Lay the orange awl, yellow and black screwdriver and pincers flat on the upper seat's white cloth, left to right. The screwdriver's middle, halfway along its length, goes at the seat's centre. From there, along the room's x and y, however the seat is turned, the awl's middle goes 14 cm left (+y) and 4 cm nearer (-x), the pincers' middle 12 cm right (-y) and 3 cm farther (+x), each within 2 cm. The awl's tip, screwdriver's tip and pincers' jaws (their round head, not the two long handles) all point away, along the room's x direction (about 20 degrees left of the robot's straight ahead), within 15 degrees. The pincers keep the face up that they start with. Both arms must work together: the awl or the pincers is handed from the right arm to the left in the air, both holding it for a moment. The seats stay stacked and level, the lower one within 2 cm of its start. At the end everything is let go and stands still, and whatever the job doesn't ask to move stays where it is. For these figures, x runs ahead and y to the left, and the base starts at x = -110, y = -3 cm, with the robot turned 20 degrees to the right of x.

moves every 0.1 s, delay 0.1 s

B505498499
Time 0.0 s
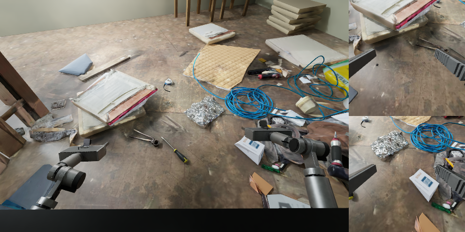C548 R599673381501567574600500499092e601633253 L401684368500565576600498501092e396635238 E500548

R499497502 B509496497
R499497503 B514494496
R499498502 B516492496
R499498501 B517492495
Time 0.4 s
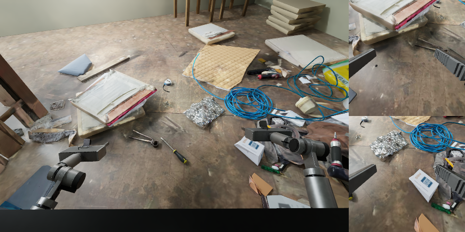C548 R600673382500567574600500500092e603633254 L401684367499565576600498502092e398635237 E500548

R499498501 B517492494
B517492494
B518492494
B518492494
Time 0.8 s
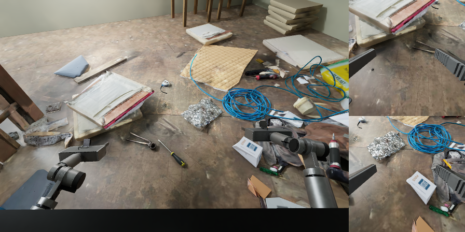C548 R599670381500567574600500499092e602629253 L401681366499565576600498502092e398632236 E500548

B518492494
B517492495
B517492495
B517492494
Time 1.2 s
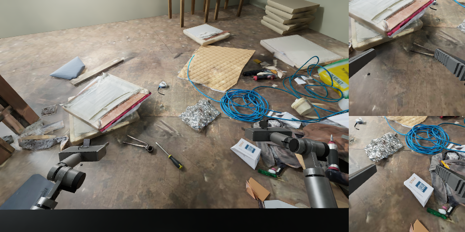C549 R602674382500567574600500500092e605633255 L404685367499565576600498503092e401636237 E500548

B517492494
B517492494
B517492494
B517493494
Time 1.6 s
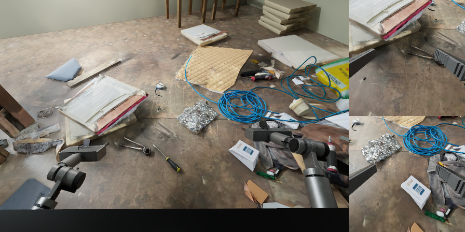C548 R603673381500567574600500499092e605633254 L404684367499565576600498502092e401636237 E500548

B518493495
B518492495
B518492494
B517492494
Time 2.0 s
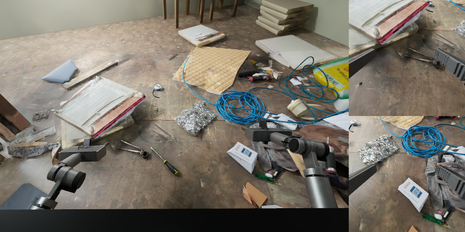C548 R604671378501567574600500499092e606631250 L406682365500565576600498502092e401634234 E500548

B517492494
B517492494
B517492494
B517492494
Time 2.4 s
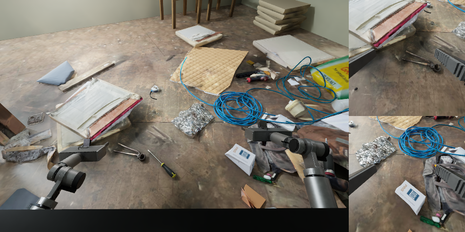C547 R605666385500567574600500500092e608626258 L406677370499565576600498503092e403628239 E500548

B518492495
B518492495
B518492494
B517492494
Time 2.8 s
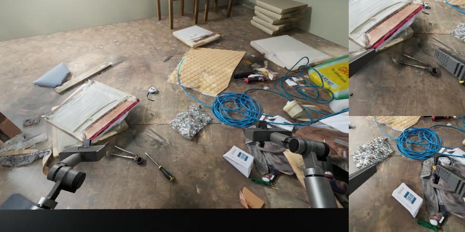C548 R602674383500567574600500499092e604634256 L403685369499565576600498502092e400636238 E500548

B517492494
B517493494
B517493494
B517493494
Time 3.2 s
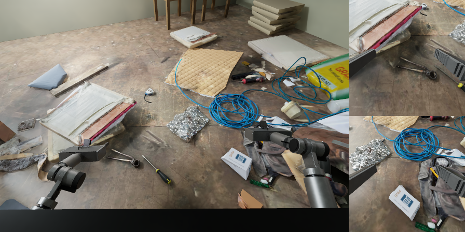C548 R600672383500567574600500499092e603632256 L402683368499565576600498502092e399635238 E500548

B517492494
B517492495
B518492495
B518492494
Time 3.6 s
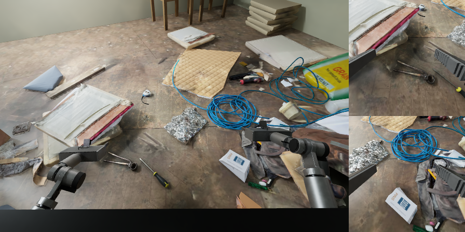C549 R600674382499567574600500500092e604634254 L402685365499565576600498503092e400636235 E500548

B518492494
B517492494
B517492494
B517492494
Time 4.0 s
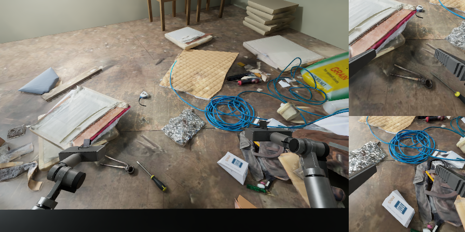C548 R602667379502567574600500497092e602627252 L404678369501565576600498500092e398629239 E500548

B517492495
B518492495
B518493494
B518493494
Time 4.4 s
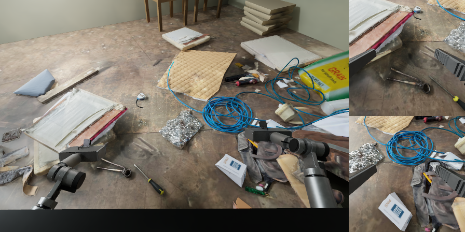C548 R598672384500567574600500499092e601632256 L400683370500565576600498502092e396634239 E500548

B517493494
B517492494
B517492494
B517492495
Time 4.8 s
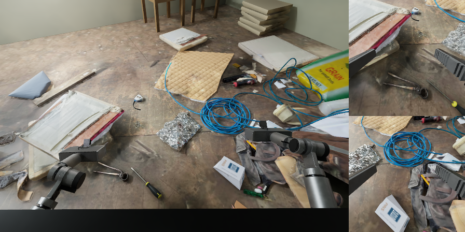C547 R601672388499567574600500501092e606631261 L403683370498565576600498504092e402634240 E500548

B517492495
B517492494
B517492494
B518492494
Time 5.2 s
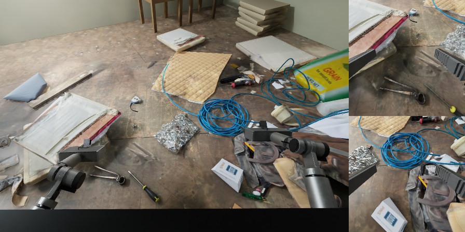C548 R599670385500567574600500500092e602629258 L400681370499565576600498503092e398632240 E500548

B518492494
B518492494
B518493495
B517493494
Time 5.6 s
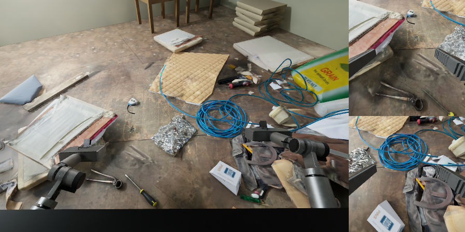C549 R601674384500567574600500499092e604634257 L403685370500565576600498502092e399637240 E500548

B517493494
B517492494
B517492494
B517492495
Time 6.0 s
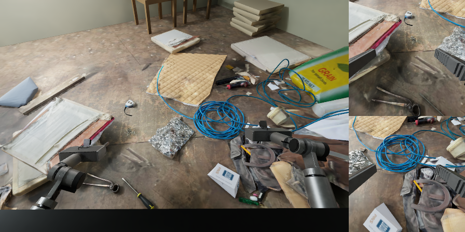C548 R600672380500567574600500500092e604632253 L402683365499565576600498503092e399635234 E500548

B517492495
B513494496
B509496497
hold
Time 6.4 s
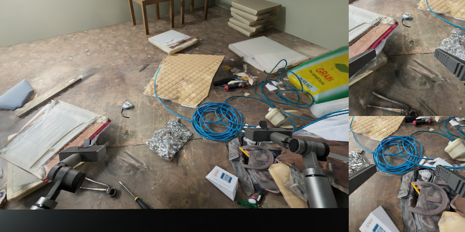C548 R599672380500567574600500499092e601632253 L400683367500565576600498502092e396634236 E500548

hold
hold
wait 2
L503502499499500499500e500500501
L511509498497499496500e501500502
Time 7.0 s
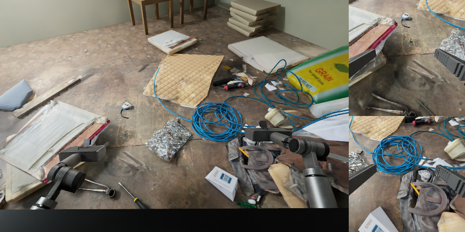C548 R598672380500567574600500499092e601632253 L400683366500565576600498502092e396634236 E500548

L521517495495498493500e503500505
L530524491493497490500e504500506
L539530487490496487500e505500509
L546534483488495486500e506500511
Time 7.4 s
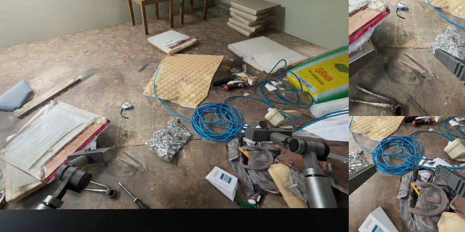C548 R598672380500567574600500499092e601632253 L410691363505572570599487506092e397634238 E500548

L550536479486493486500e507500513
L553539473483492486500e508500515
L553538468482492487500e508499516
L552537463481491489500e509499515
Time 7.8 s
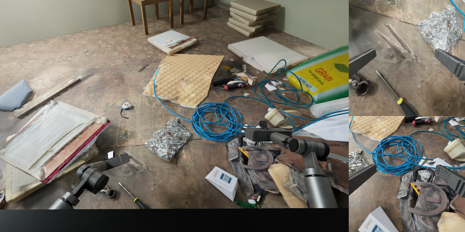C548 R598672380500567574600500499092e601632253 L432708352515584553592469523092e400634244 E500548

L547535459481489492500e510499516
L541532457481489495500e509498516
L533528457482489497500e509498516
L527526457483488500500e510497515
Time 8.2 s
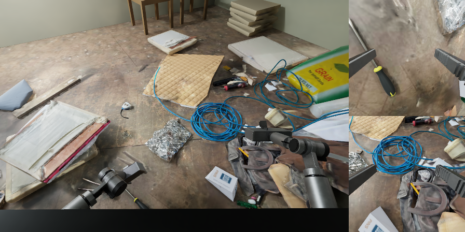C548 R598672380500567574600500499092e601632252 L451723334518594529583469547092e404634250 E500548

L519523458484488502500e510497514
L512519462486489504500e508497513
L507516466489490505500e508497512
L502512471491491506500e507497510
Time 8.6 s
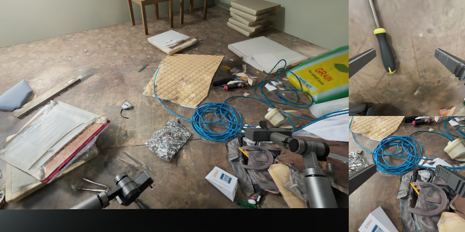C548 R598672380500567574600500499092e601632252 L458733316511599510573485567092e408632256 E500548

L498509476493491506500e506497509
L497507482495493506500e505497508
L497505487496495504500e504498506
L499502494498497502500e503499503
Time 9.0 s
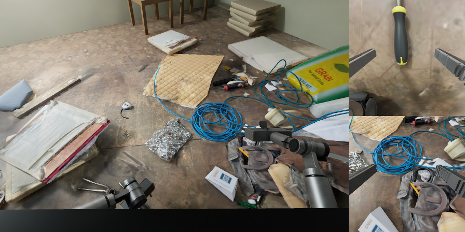C548 R598672380500567574600500499092e601632252 L458736307502600501565498576092e410631259 E500548

L499501498e501499501
hold
hold
hold
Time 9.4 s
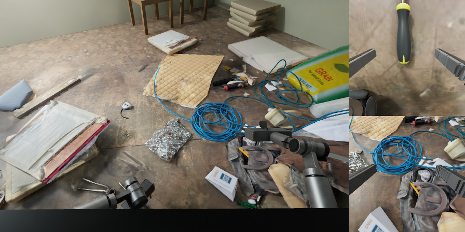C548 R598672380500567574600500499092e601632252 L457737306501600500564500577092e411631260 E500548

hold
L499506499500500500460
L498512499500500500460
L498513500500500500470
L498513500500500500483
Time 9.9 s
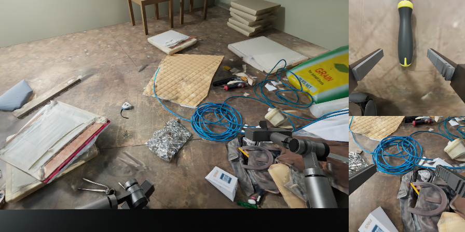C548 R598672380500567574600500499092e601632252 L457740305500600499564500577063e412631261 E500548

L499513500500500500495
L499508500
L500508500
L500512500e511498501
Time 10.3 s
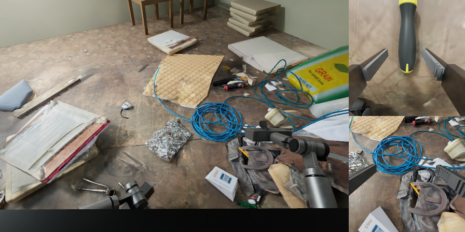C548 R598672380500567574600500499092e601632252 L456745305500600499563501577054e414630262 E500548

L501513500e512497503
L502509500
L501506501
L501503501500501500460
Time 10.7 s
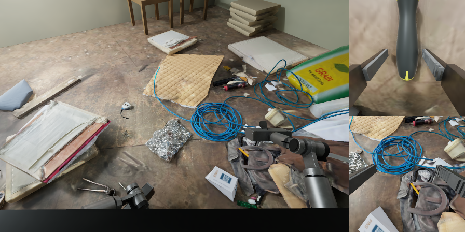C548 R598672380500567574600500499092e601632252 L456750305500600499564501577054e417630263 E500548

L501500501500501500460
L500500500500500500460
L500500500500500500466
L500500500500500500466
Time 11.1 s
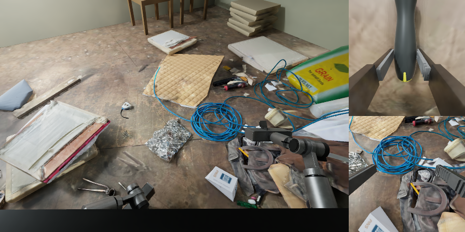C548 R598672380500567574600500499092e601632252 L456750305500600499564500577034e418629264 E500548

L500500500500500500466
L500491500
L500482500
L484475499500508500490
L469469501500517500490
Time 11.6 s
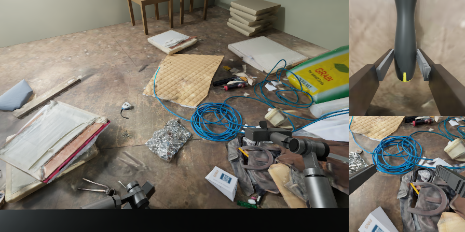C548 R598672380500567574600500499092e601632252 L456744306501600500566499575034e413630262 E500548

L460472499499519500490
L457472500499518500490
L455473501500518501490e456496493
L456473501500519500490e458493494
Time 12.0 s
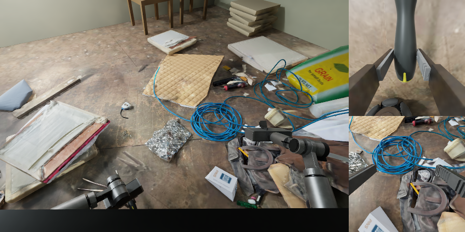C548 R598672380500567574600500499092e601632252 L440731307501600499584499554034e393631259 E500548

L456473501499514500490
L456473501499509501490
L456473502500504500490
L456474501
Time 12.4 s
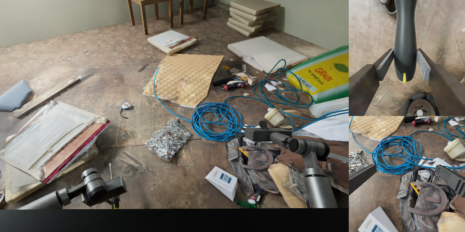C548 R598672380500567574600500499092e601632252 L422720307501600499593499537034e376626257 E500548

L455473501
L456473501
L456473502
L456473502
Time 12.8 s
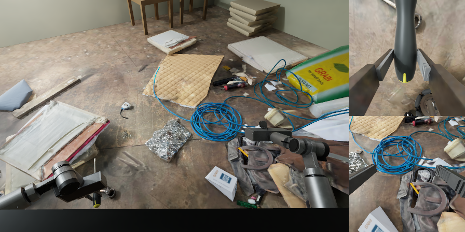C548 R598672380500567574600500499092e601632253 L404708308502600499593499537034e360618254 E500548

L456473502
L457473501
L462477501
L469481501
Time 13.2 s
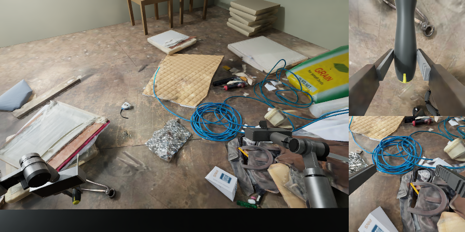C548 R598672380500567574600500499092e601632253 L386697309501600499593499537034e347608252 E500548

L483489500
L495497500
hold
hold
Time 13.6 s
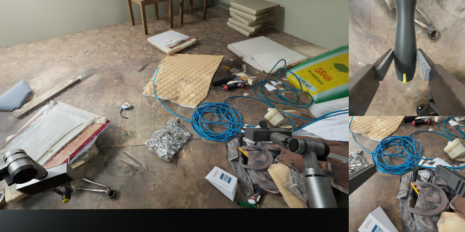C548 R598672380500567574600500499092e601632253 L379692309501600499593500537034e342602252 E500548

hold
B505501500
B510502500
B515503500
B518503500
B519503500
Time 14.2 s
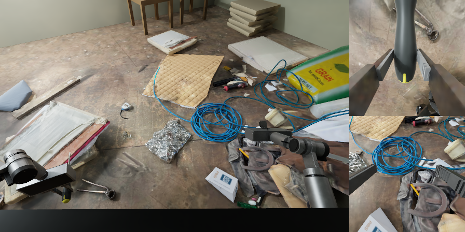C548 R599674380500567574600500500092e603634253 L380695307501600499592500538034e344605249 E500548

B519503500
B518504501
B518504500
B518504500
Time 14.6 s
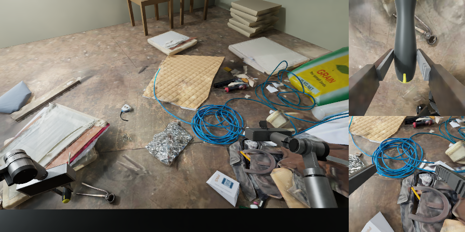C548 R603672382500567574600500499092e606631255 L384693310501600499593500538034e347602252 E500548

B518504500
B519504500
B519504500
B519504500
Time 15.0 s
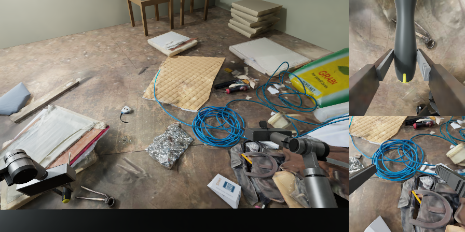C548 R598674381500567574600500500092e601633253 L379694308501600499593500538034e343604250 E500548

B519504500
B518504500
B518504500
B518504500
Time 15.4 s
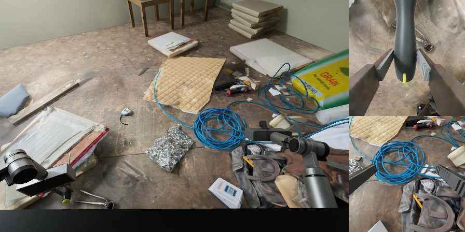C548 R601672387499567574600500500092e605632259 L383693313501600499592500538034e346602255 E500548

B518504500
B518504500
B518504500
B518504500
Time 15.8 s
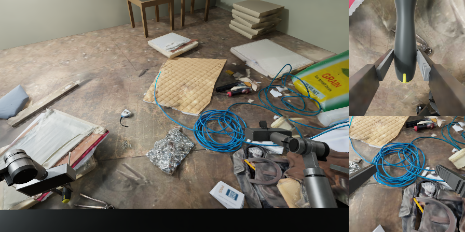C548 R598671389499567574600500501092e603630262 L380692314501600499592500539034e344601256 E500548

B519504500
B519504500
B519504500
B519504500
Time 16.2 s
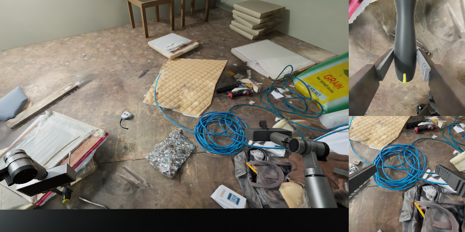C548 R600674383500567574600500499092e603634256 L381695311501600499593500537034e344605253 E500548

B518504500
B518504500
B518504500
B518504500
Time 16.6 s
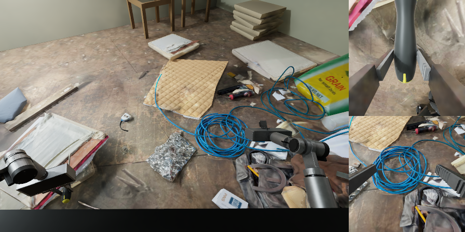C548 R599671384499567574600500501092e603631256 L380692309501600499592500539034e345602251 E500548

B518504500
B519504500
B519504500
B519504500
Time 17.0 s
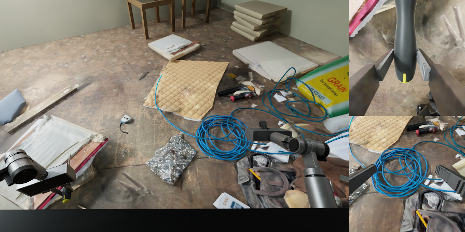C548 R600671381500567574600500499092e603630253 L381691309501600499593500537034e344601251 E500548

B518504500
B518504500
B518504500
B518504499
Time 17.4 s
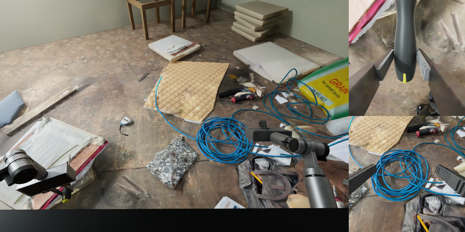C549 R601672383500567574600500500092e604631255 L382692310501600499593500538034e346602252 E500548

B518504500
B518504500
B518504500
B519504500
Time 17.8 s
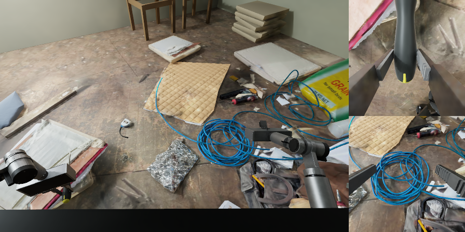C549 R601674379499567574600500500092e605634251 L383695305501600499592500538034e346605247 E500548

B519505500
B519505500
B519505500
B518504500
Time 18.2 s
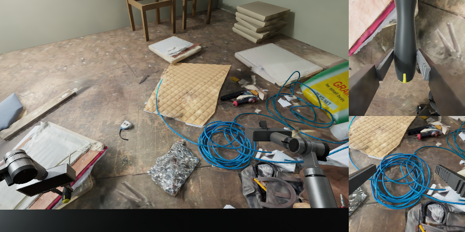C548 R600670383500567574600500500092e604630255 L382691310501600499593500538034e345600252 E500548

B518504500
B518504500
B518504500
B519504500
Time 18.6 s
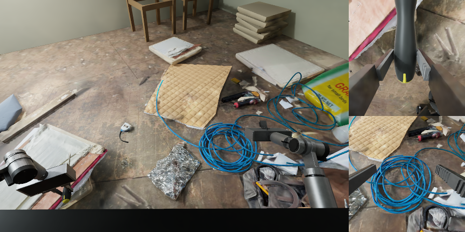C548 R598669382499567574600500500092e602629255 L380690308501600499592500538034e344599250 E500548

B519504500
B519504500
B518504500
B518504500
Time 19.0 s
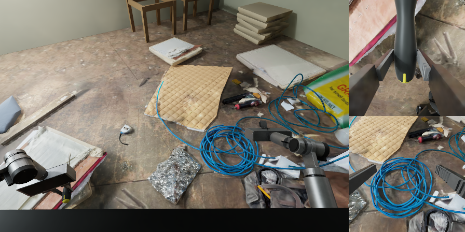C548 R601672383500567574600500499092e604632256 L382693312501600499593500537034e345603254 E500548

B518504500
B518504500
B518504500
B518504500
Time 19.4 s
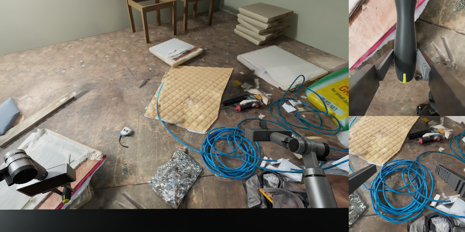C549 R595669383500567574600500499092e598629256 L376690311501600499593500537034e339600254 E500548

B519504500
B519504499
B519504499
B518504500
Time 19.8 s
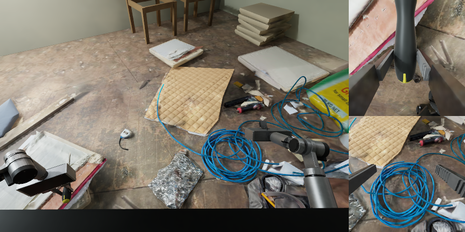C548 R602671382500567574600500499092e605631255 L383692311501600499593500537034e346601253 E500548

B518504500
B518504500
B518504500
B519504500
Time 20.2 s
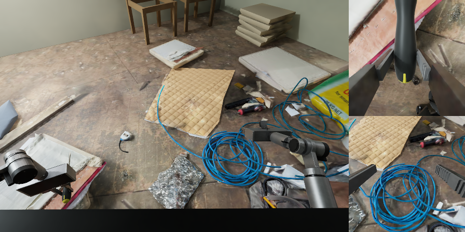C549 R598673381500567574600500499092e600632253 L379693309501600499593500537034e342603252 E500548

B519504500
B514503500
B509503500
hold
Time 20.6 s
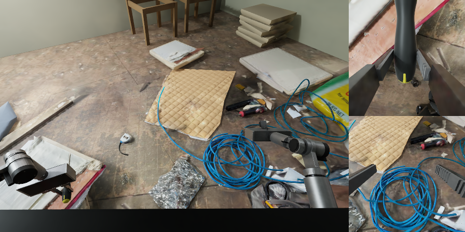C549 R597675381500567574600500499092e600634253 L378695310501600499593500537034e341605252 E500548

hold
hold
hold
L496502501e500500499
L484505502499501501490e499500497
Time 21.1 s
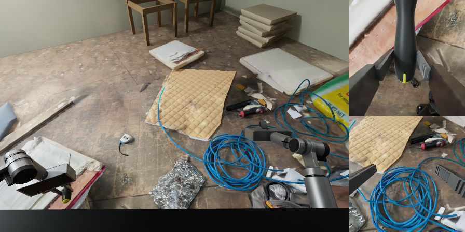C548 R601672381500567574600500499092e603632253 L381693310501600499593500537034e344603252 E500548

L469509502e498499495
L456512502499500501490e497498491
L447514500498500501490e497498490
L440512498e497497490
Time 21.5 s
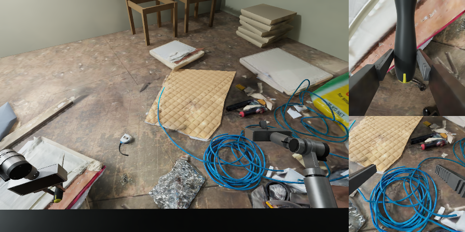C548 R601672381500567574600500499092e603632253 L367698311500600497594501535034e344602249 E500548

L438510495e496497489
L438509492500498499490e497497489
L444506491501498499490e498497490
L452503490502498499490e498497491
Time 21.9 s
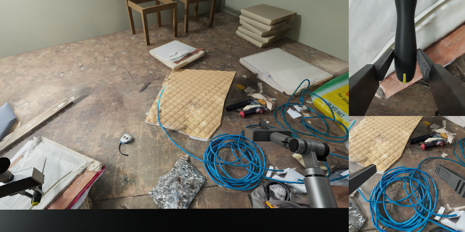C548 R601672381500567574600500499092e603632253 L340702309500600497593501536034e342601245 E500548

L464502491e498498493
L480501495e499499496
L493500498e500500497
hold
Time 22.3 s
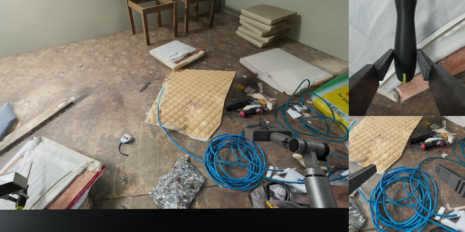C548 R601672381500567574600500499092e603632253 L327703306501600498593500537034e342601243 E500548

hold
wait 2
L498506501501499500490
L497512502
L497513503
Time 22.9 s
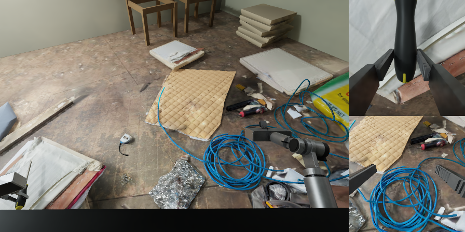C548 R601672381500567574600500499092e603632253 L326704306501600499592500538034e342601243 E500548

L498512505501499501490
L498512504
L499512501
L499510501
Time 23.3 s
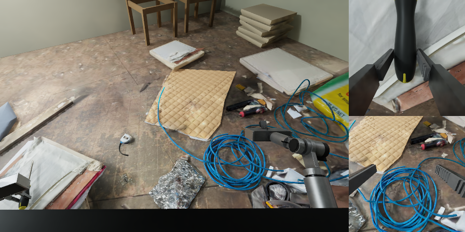C548 R601672381500567574600500499092e603632253 L325709307500600500592500539034e344604245 E500548

L500508501
L500506501
L500503501500499500514
L500501501500499500510
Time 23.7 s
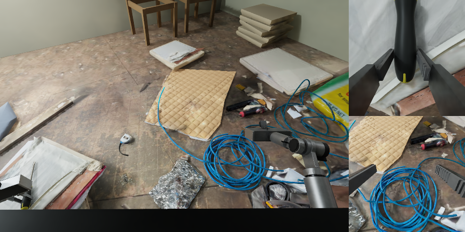C548 R601672381500567574600500499092e603632253 L325712307500600500592500539035e345605247 E500548

L500500500500500500507
hold
hold
hold
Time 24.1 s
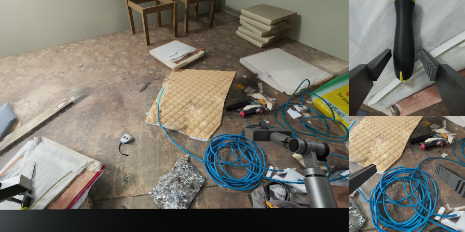C548 R601672381500567574600500499092e603632253 L325713308500600500592500539044e345605247 E500548

L500490500
L500480500
L505471484501508500516
L512467468503517501515
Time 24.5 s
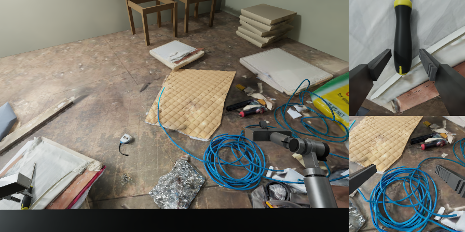C548 R601672381501567574600500499092e603632253 L326707307500600501593500537047e343602243 E500548

L515469455502519501508
L516471452501519501500
L516471452502519501500
L516472452502519500500
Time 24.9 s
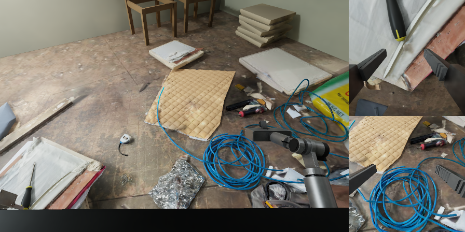C548 R601672381500567574600500499092e603632253 L332692291500600506600500510059e339593220 E500548

L518473451501518500500
L518471453502518500500
L517471453502518499500
L516472454502517499500
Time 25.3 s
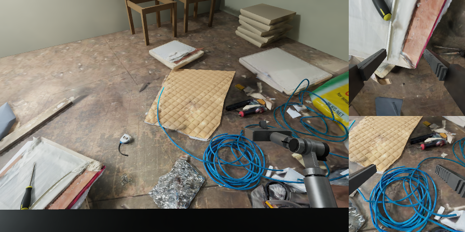C548 R600672381500567574600500499092e603632253 L340679272502599510598500481059e345585197 E500549

L518471454502518499500
L518471454502518499500
L515475460502518499500
L512480467502517499500
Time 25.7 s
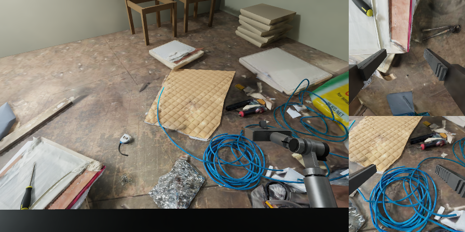C548 R600672381500567574600500499092e603632253 L348666252507599512587500451059e357575177 E500549

L507488482501509499500
L502497494
hold
hold
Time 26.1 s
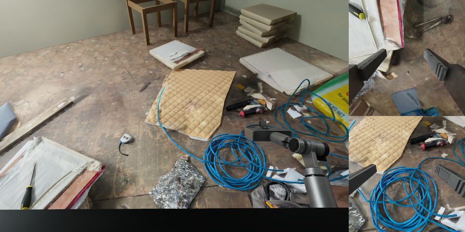C548 R600672381500567574600500499092e604632253 L349663247509599513583500444059e362570172 E500549

hold
R499510495497497498500e504500500
R497539478489490494500e515499498
R501571453479482490500e529497494
R514593425471477487500e539494492
R534598401466476487500e544491489
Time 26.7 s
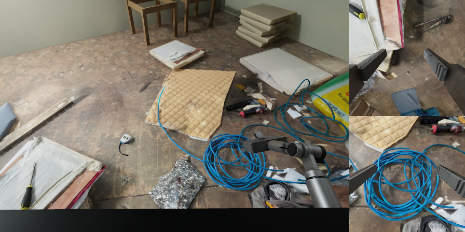C548 R600699362494585552596491526092e613630251 L349663247509599513583500444059e362570172 E500549

R549587387464478489500e544488489
R561568387467482490500e541486489
R557543404473487493500e533487490
R538521439483493497500e520491494
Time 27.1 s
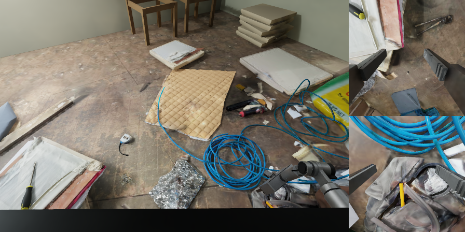C548 R620727320498600509585497553092e628627247 L349663247509599513583500444059e362570172 E500549

R514506479495498499500e507497497
R503501497
hold
hold
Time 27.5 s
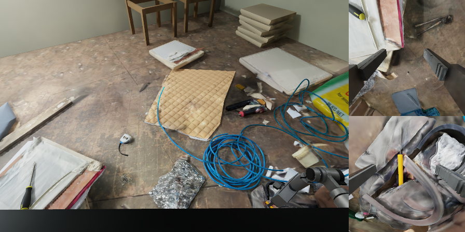C548 R627730310500600500582500557092e632625246 L350663247509599513583500444059e362571172 E500549

hold
L500503500e501502500
L498511498500502500500e503508500
L496522495500504500500e505516501
L498533493500505499500e508523502
L503543492500508498500e510530504
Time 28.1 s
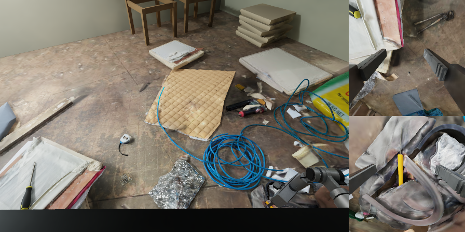C548 R627730310500600500582500557092e632625246 L349670245510599512580499440059e364575172 E500549

L510552492499511498500e511535507
L519560493499514497500e512540511
L530565495499518495500e514543515
L543566499499521494500e516545519
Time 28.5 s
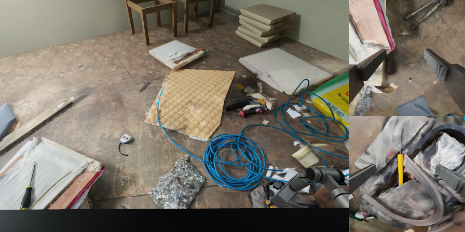C548 R627730310500600500582500557092e632625246 L354693241516598508567495426059e369590176 E500548

L553565504500525494500e517545523
L559559509502528494500e517542526
L565554515503530493500e517540530
L566546518504531493500e517537532
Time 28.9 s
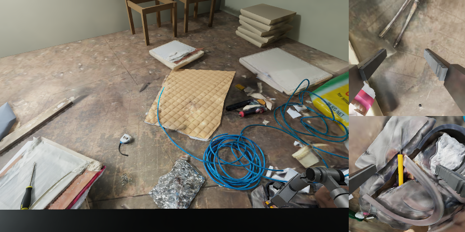C548 R627730310500600500582500557092e632625246 L378720242526596500532491406059e376608185 E500548

L562537521505530494500e516531531
L555529521505527496500e514526529
L544519519505523497500e512519524
L533513515505517497500e509513518
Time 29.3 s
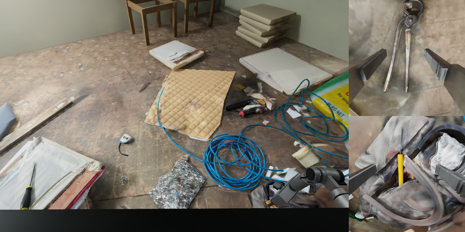C548 R627730310500600500582500557092e632625246 L403735249532594493489496401059e382620197 E500548

L519507510503510499500e505508511
L507502504501504500500e502503505
hold
hold
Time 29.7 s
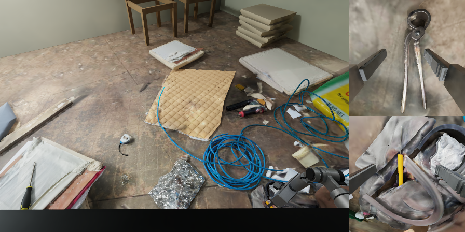C548 R627730310500600500582500557092e632625246 L410738253533594492476500403059e384624201 E500548

hold
hold
R499504496500500500460 L500503497
R499508492500500500460 L501506493
R500508492499500500460 L502506494
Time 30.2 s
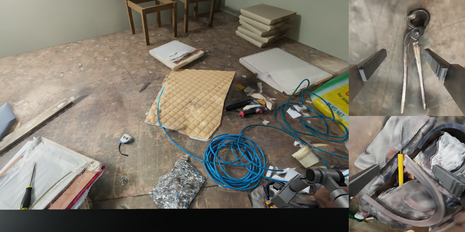C548 R627731309500600500582500557075e632625245 L410739252533594492476500403059e384624201 E500548

R500508491499500500460 L502506494
R499509490500500500471 L502507493
R499508491500500500484 L501506493
R499507496500500500494 L501506496
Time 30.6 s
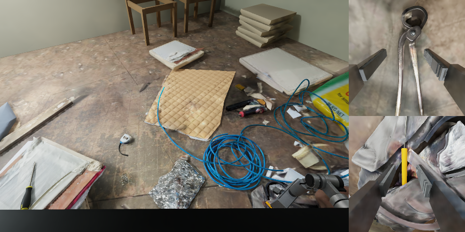C548 R627735305500600499583500556029e631625243 L410742249533594492476500403059e385624201 E500548

R500508500 L502508499
R500509500 L502509500
R500508500 L502508500
R499511500 L502509500
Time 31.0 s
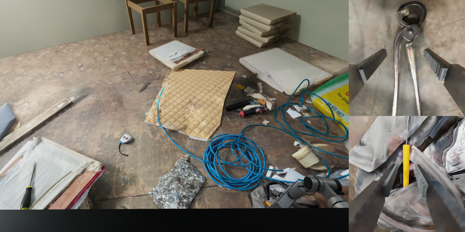C548 R627738304500600499583500556027e630626243 L411745248533594492476500403059e386625202 E500548

R499513501 L502511500
R499513501 L502512500
R500509501 L502508501
R500506500 L501505501
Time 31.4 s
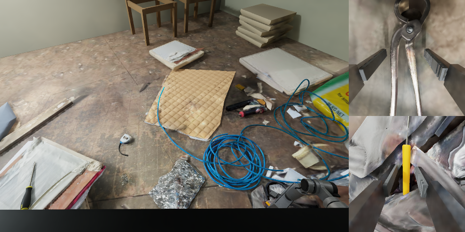C548 R626744304500600499583500556027e628627246 L411750248533594492476500403059e387626204 E500548

R500505500 L501505500
R500503501500501500473 L501503500500499500460
R499500500500500500473 L500501500500499500460
R500500501501500500483 L500500500500500500460
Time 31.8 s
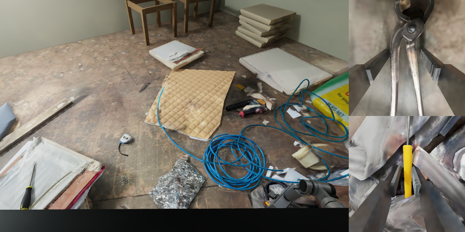C548 R625745304500600498583501556011e627627247 L412751248533594492476500403040e388627205 E500548

R501500501500500500489 L500500500500500500460
R500500500500500500489 L500500500500500500460
R500500500500500500489 L500500500500500500460
R500490500 L500490500
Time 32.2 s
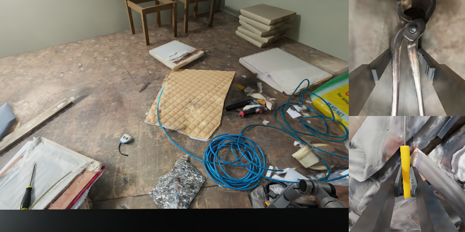C548 R626745304500600499583501556011e628627246 L412751248533594492476500403040e388626204 E500548

R500480500 L500480500
R501463500499504507490 L500463498
R500449499497508514490 L499449498
R487455501496509516490 L499456516499492500490
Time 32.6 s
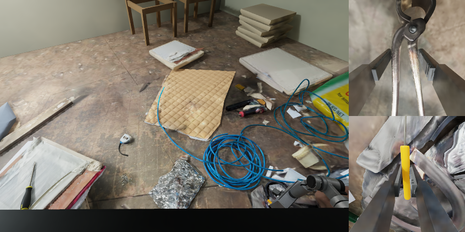C548 R625733304492600498585508553011e632625243 L413739249533594493476501403040e387624200 E500548

R474463505497509516490 L498464534499484500490
R466466507498510517490 L497467546501481500490
R466468507498510517490 L499469546501481500490
R467469507498509517490 L499469548500481500490
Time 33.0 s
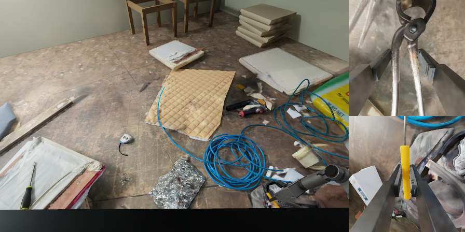C548 R614717307468595497587531540011e636623242 L412723263534594500499500400040e389623198 E500548

R466469508499509516490 L499469548500481500490
R466469507500509516490 L499469549501482501490
R466468507500509517490 L498469549500482501490
R467469507500510517490 L498470548500483500490
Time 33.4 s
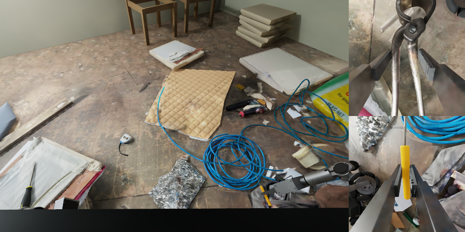C548 R600704310446584502581552527011e635623241 L411710283532594509527499404040e395629207 E500548

R467470507501509517490 L498470548501484500490
R467469506501509517490 L498469549501491500490
R467468507501510517490 L499469549
R467469507501506510490 L498469549
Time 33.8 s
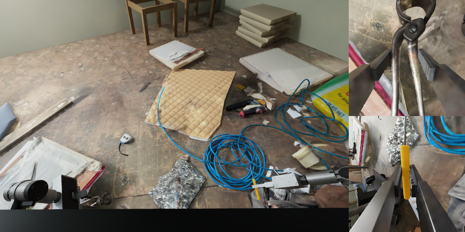C548 R586690314427567513569571517011e632625236 L411698303530594514544500410040e398633224 E500548

R467469506501502504490 L498468549
R472473506 L499472543
R477478504 L499477537
R487488502 L499487520
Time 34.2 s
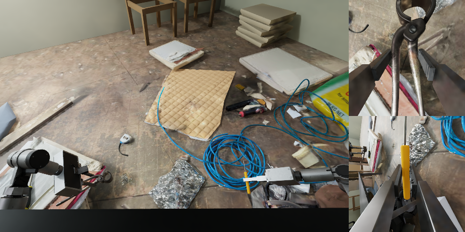C548 R574678316423562516564575515011e628627234 L410686321530594514544500410040e395634243 E500548

R496497501 L500496506
L500500500
hold
hold
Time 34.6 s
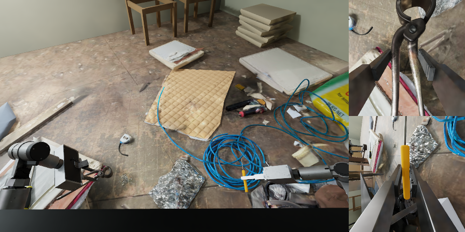C548 R572676317423562517564575515011e627627234 L410684325530594514544500410040e395633248 E500548

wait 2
L497502503499497500490e500500502
L486506512499491501490e498499506
L471510523499483503490e496497511
L456514531498475504490e494495517
L445516536498469504490e493493521
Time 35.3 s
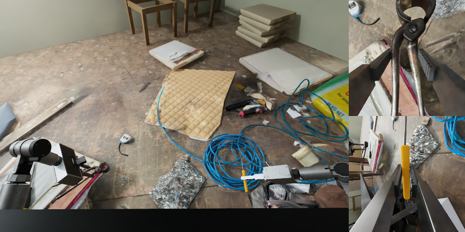C548 R572676317423562517564575515011e627627234 L402687331525595517561499420040e393632252 E500548

L435515540499464504490e491491525
L428516537500462503490e490489527
L424514533501460503490e490487528
L424512528501460502490e490486528
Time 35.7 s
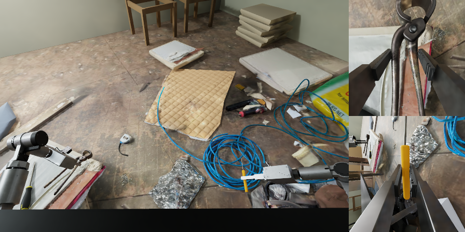C548 R572676317423562517564575515011e627627234 L373695347508597524594501465040e390628262 E500548

L428512522502462501490e490484528
L435509517503464501490e491484525
L447509510503468500490e492485522
L456508507503473499490e493486519
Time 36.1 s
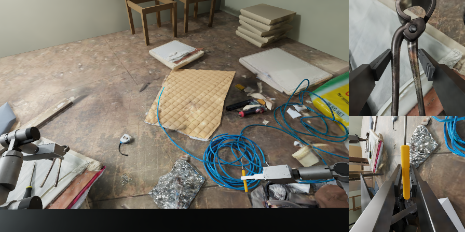C548 R572676317423562517564575515011e627627234 L344701355492596526598503521040e386622273 E500548

L466505505503479499490e494488516
L477504503503484499490e496491511
L487502502502491499490e497495506
L495500501e498497503
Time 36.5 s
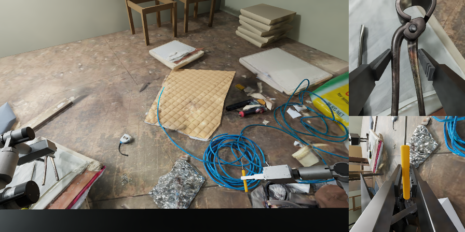C548 R572676317423562517564575515011e627627234 L332704356486595527588500548040e384618279 E500548

L498499501
hold
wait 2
L500506500
L500512499
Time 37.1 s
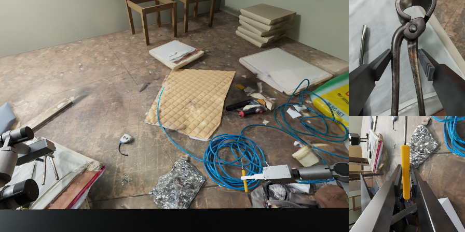C548 R572676317423562517564575515011e627627234 L331704356486595527587499549040e384617279 E500548

L500513498499500500490
L500513498
L500511499
L499510500
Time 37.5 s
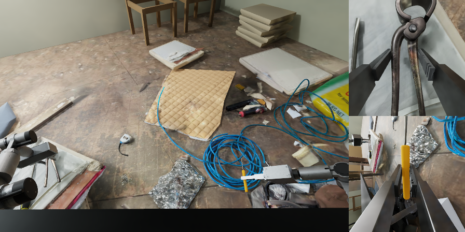C548 R572676317423562517564575515011e627627234 L331710355486596526587500549040e383616280 E500548

L499510502
L499507501
L499505501
L499503501500500500514
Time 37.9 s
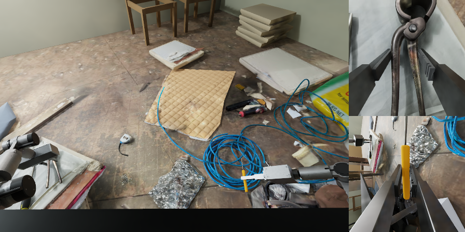C548 R572676317423562517564575515011e627627234 L331713355486596526587500549040e382615282 E500548

L500501501500500500514
L500500500500500500511
hold
hold
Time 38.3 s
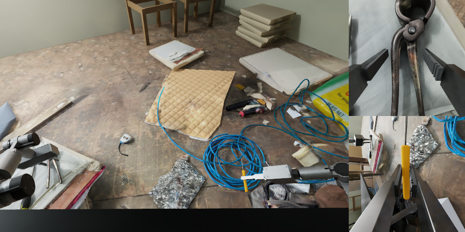C548 R572676317423562517564575515011e627627234 L330714356485595526587500549053e381614282 E500548

hold
L500491500
L500482500
L508469498502506494492
L516457497505511489492
L522466495506512487500
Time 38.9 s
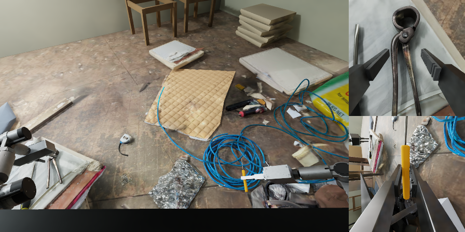C548 R572676317423562517564575515011e627627234 L333700357495595531590491542047e381616279 E500549

L526476494506512487500
L516488496503507492500
L504497499
hold
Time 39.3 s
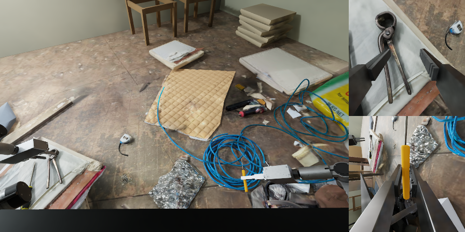C548 R572676317423562517564575515011e627627234 L340694355510593535593478531046e380618276 E500549

hold
hold
R491502503499500500490e496502505
R464507513497501502490e484507515
R431510524495502503490e470511528
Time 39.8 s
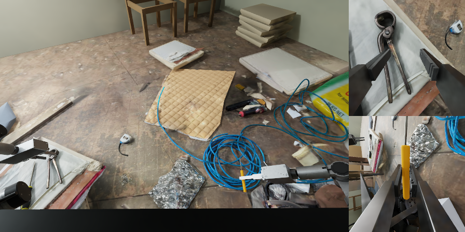C548 R568677318423562516564576514011e625628237 L340694355510593535593478531046e380618276 E500549

R403507530495502502490e458511539
R384500530497500501490e450507545
R378490526500499500490e447501549
R380481521503498499490e447495547
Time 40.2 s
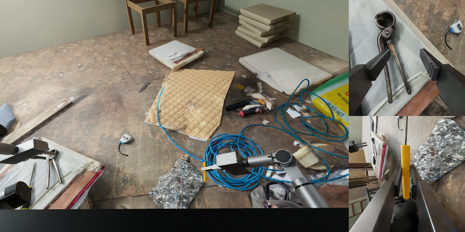C548 R525679330422561513563578507011e608631253 L340694355510593535593478531046e380618276 E500548

R396478514506497498490e452490542
R423479508507497498490e464489530
R453485503505498499490e478492518
R482494502e492497507
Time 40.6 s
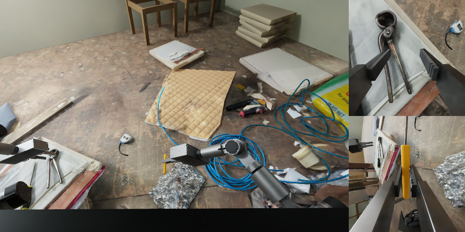C548 R486671335423562515564576514011e590629268 L340694355510593535593478531046e380618276 E500548

R497499501
hold
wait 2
L505500502e502502498
L522499507501503499500e506507494
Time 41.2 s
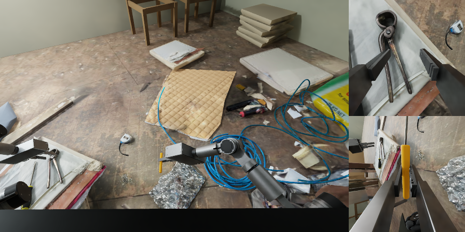C548 R484671335423562515564575515011e589628269 L340694355510593535593478531046e380618275 E500548

L548498513502506498500e511512489
L578498514502509495500e517517483
L608498510503513491500e521519479
L633494500503515487500e524520475
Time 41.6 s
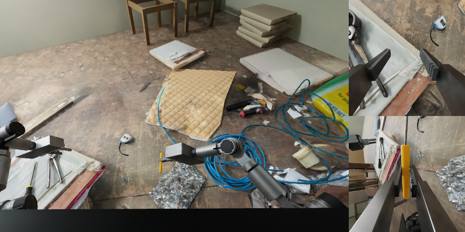C548 R484671335423562515564575515011e589628269 L365692361519591537594473520046e385623270 E500548

L656487484501517483500e526520472
L665478465500518479500e527518471
L661467448499518477500e527515470
L644458438497517477500e525512473
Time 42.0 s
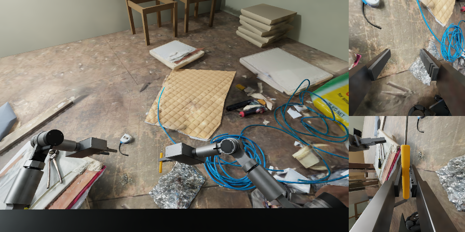C548 R484671335423562515564575515011e589628269 L440681349555578528583444493046e397631258 E500548

L614455438497514479500e521509477
L583459447497511483500e516506481
L547474466497506490500e510503489
L517491487499502497500e504501496
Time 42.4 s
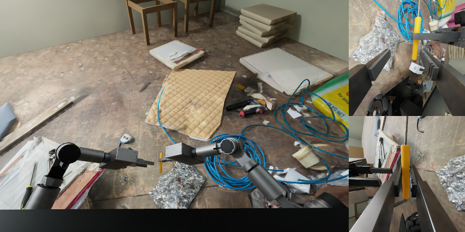C548 R484671335423562515564575515011e589628269 L476666328576564515565426484046e403634250 E500549

L503498498
hold
hold
hold
L505504500500501500484
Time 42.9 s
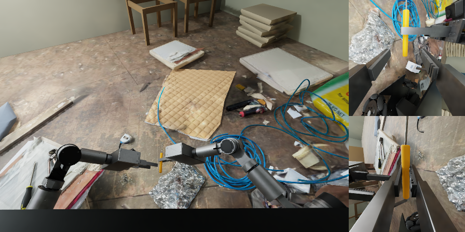C548 R484671335423562515564575515011e589628269 L478665326577563514564425484046e404634249 E500548

L509508501501501500484
L510509502502501500492
L510509501502501500500
L508508501502501500500
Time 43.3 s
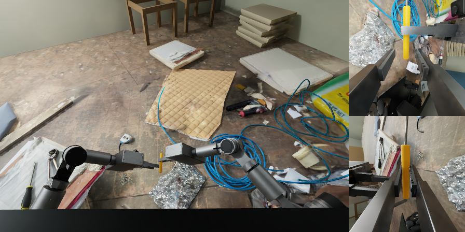C548 R484671335423562515564575515011e589628269 L481668327577563514564425482031e406634249 E500548

L509508501501501500493
L510508502500500500493
L511508502
L507505501500500500474
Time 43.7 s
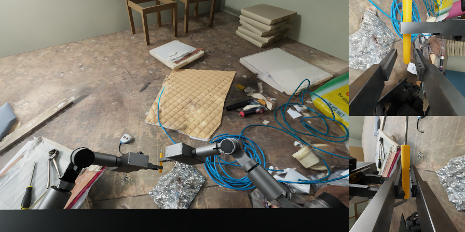C548 R484671335423562515564575515011e589628269 L485672327577562514564425481025e408634249 E500548

L502501500500500500475
L500500500501500500485
L500500500500500500489
L500500500500500501490
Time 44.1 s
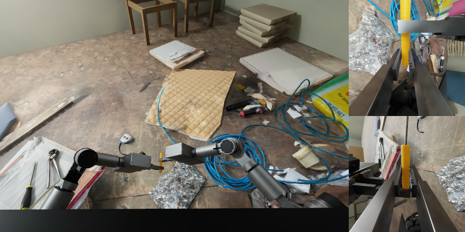C548 R484671335423562516564575516011e589628269 L487673327577562514564425481011e409634249 E500548

L500500501500500500490
hold
hold
hold
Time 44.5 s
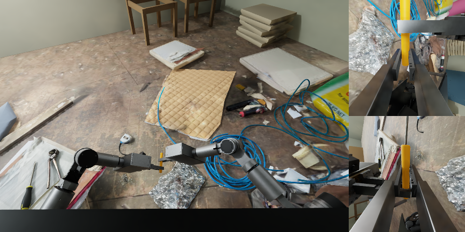C548 R484671335423562516564575515011e589628269 L487673327577562514564426480011e409634249 E500548

hold
R500500500500500500524
R500500500500500500524
R500500500500500500517
hold
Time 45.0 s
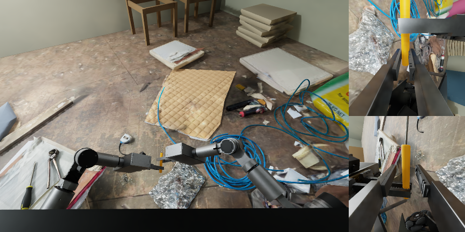C548 R484671335423562516564575515032e589628269 L487673327577562514564426481011e409634249 E500548

hold
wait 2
R511491498 L489491498
R521482496 L478482496
R530476496 L470476495
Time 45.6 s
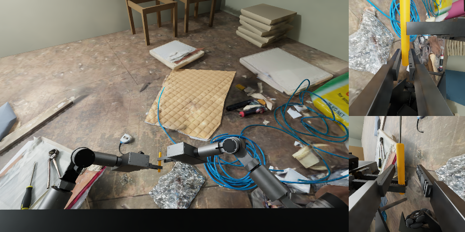C548 R487668335423562515564575515033e591628269 L484670327577562514564425480011e407634249 E500548

R535473495 L466472494
R532476496 L469475495
R529478496 L472478496
R516488499 L484489498
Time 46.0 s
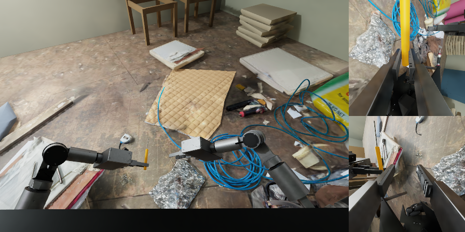C548 R500657333423562516564575515033e601628268 L471659325577562514564425481011e399634249 E500549

R505498500 L496497499
hold
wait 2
L495504503500499502490e499500501
L481514512500497505490e496499503
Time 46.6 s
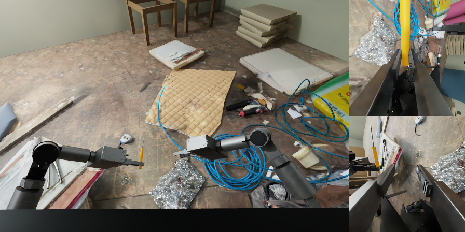C548 R503655333423562516564575515033e604628268 L467657325577563514564426481011e397633250 E500549

L461527524501494509490e491497505
L438538533501491513490e487496507
L418545537499489516490e484494510
L398547537499488519490e481493512
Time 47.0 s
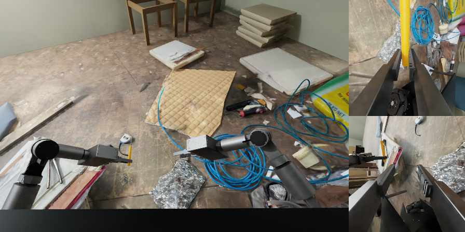C548 R503655333423562516564575515033e604628268 L448670335564574521576437488011e393632251 E500549

L376547533499486521490e478491512
L361542522497484522490e476489512
L352535508495484522490e475487514
L349527492494485521490e475486514
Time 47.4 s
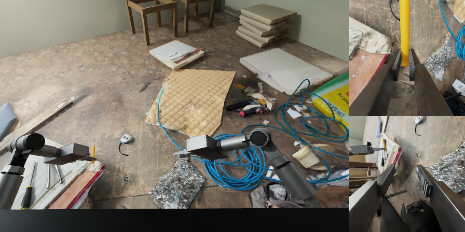C548 R503655333423562516564575515033e604628268 L393690347533590528593464508011e384628257 E500548

L352520476492485519490e475484514
L366513461491486515490e476483513
L380508448491486512490e477483511
L400506440490487509490e478483510
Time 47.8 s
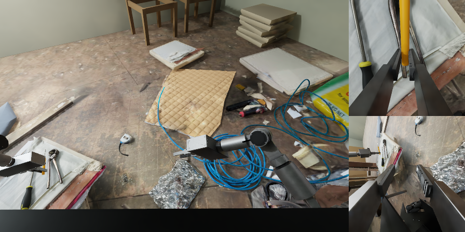C548 R503655333423562516564575515033e604628268 L332699334503598520595491531011e373621262 E500548

L421506438490490505490e479482510
L441506440492492502490e480482509
L461506447494493499490e484485506
L475507454494495497490e484485506
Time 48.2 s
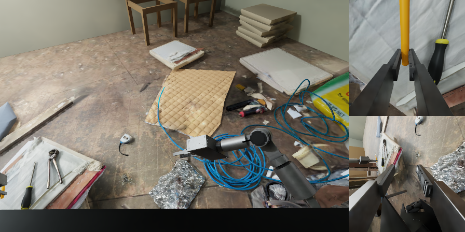C548 R503655333423562516564575515033e604628268 L301703308495600506589502545011e365614266 E500548

L485506464496497497490e487486505
L493505474498498497490e491490504
L498504483498499497490e493492502
L499502491e495494501
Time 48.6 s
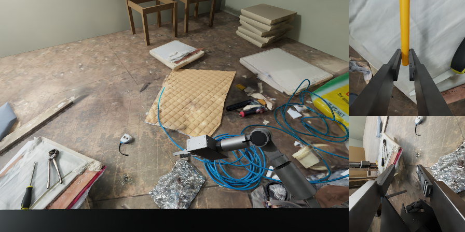C548 R503655333423562516564575515033e604628268 L296705293499600501587500549011e360610268 E500548

L499501497e498498501
hold
hold
hold
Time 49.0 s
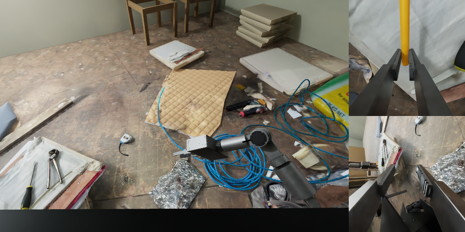C548 R503655333423562516564575515033e604628268 L296706292500600500587500549011e359609268 E500548

hold
L501505498
L503511497500499499490
L504514497
L504513496
L503512497
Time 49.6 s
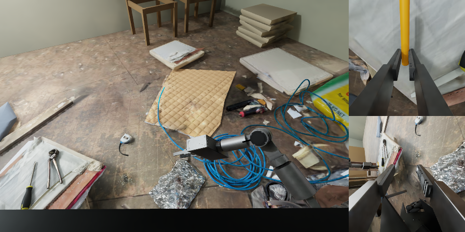C548 R503655333423562516564575515033e604628268 L297710291501600500587499549011e358608268 E500548

L502511499
L501510500
L500508501
L499506500
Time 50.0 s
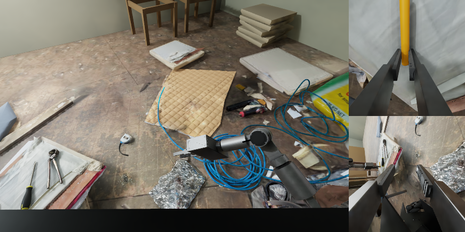C548 R503655333423562516564575515033e604628268 L298715290501600500587499549011e357606269 E500548

L499503500500499500514
L500500500500499500512
L499500501500500501507
hold
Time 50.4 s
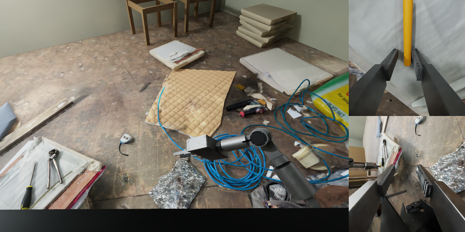C548 R503655333423562516564575515033e604628268 L297716290500600500587500550022e355604269 E500548

hold
hold
L500490500
L500480500
L502469499506500503500
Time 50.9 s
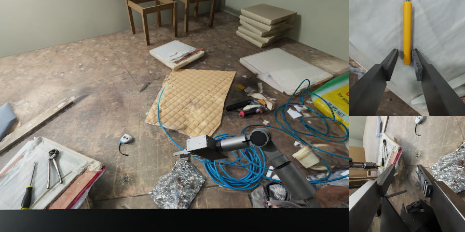C548 R503655333423562516564575515033e604628268 L297712291500600500587500550022e359608268 E500548

L502475498507500504500
L500468495509499506500
L503453495514500508500
L505448491516500510500
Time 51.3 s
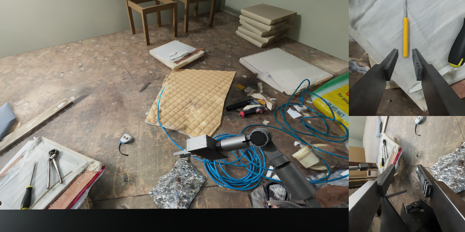C548 R503655333423562516564575515033e604628268 L297697291492599514587500550022e371619263 E500548

L507449491516500509500
L506448491516500509500
L506457493509500505500
L505463493503500502500
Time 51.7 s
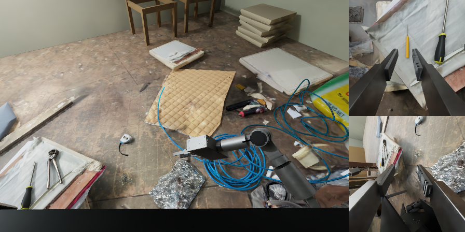C548 R503655333423562516564575515033e604628268 L299675287480591535587500550022e381625260 E500548

L502480497
L501495499
hold
hold
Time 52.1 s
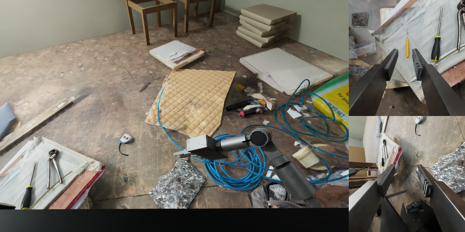C548 R503655333423562516564575515033e604628268 L299668286478590537587501549022e380625260 E500548

hold
hold
hold
hold
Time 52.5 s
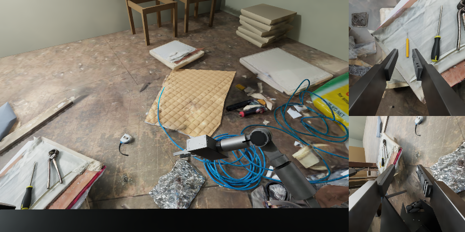C548 R503655333423562516564575515033e604628268 L299668286478590537587501549022e380625260 E500548

hold
hold
hold
hold
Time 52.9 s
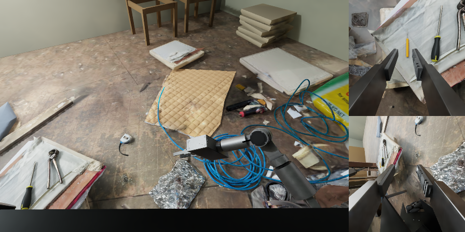C548 R503655333423562516564575515033e604628268 L299668286478590537587501549022e380625260 E500548

hold
hold
hold
hold
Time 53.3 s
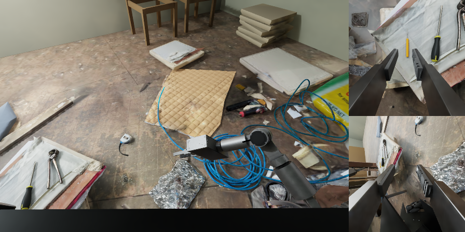C548 R503655333423562516564575515033e604628268 L299668286478590537587501549022e380625260 E500548

done
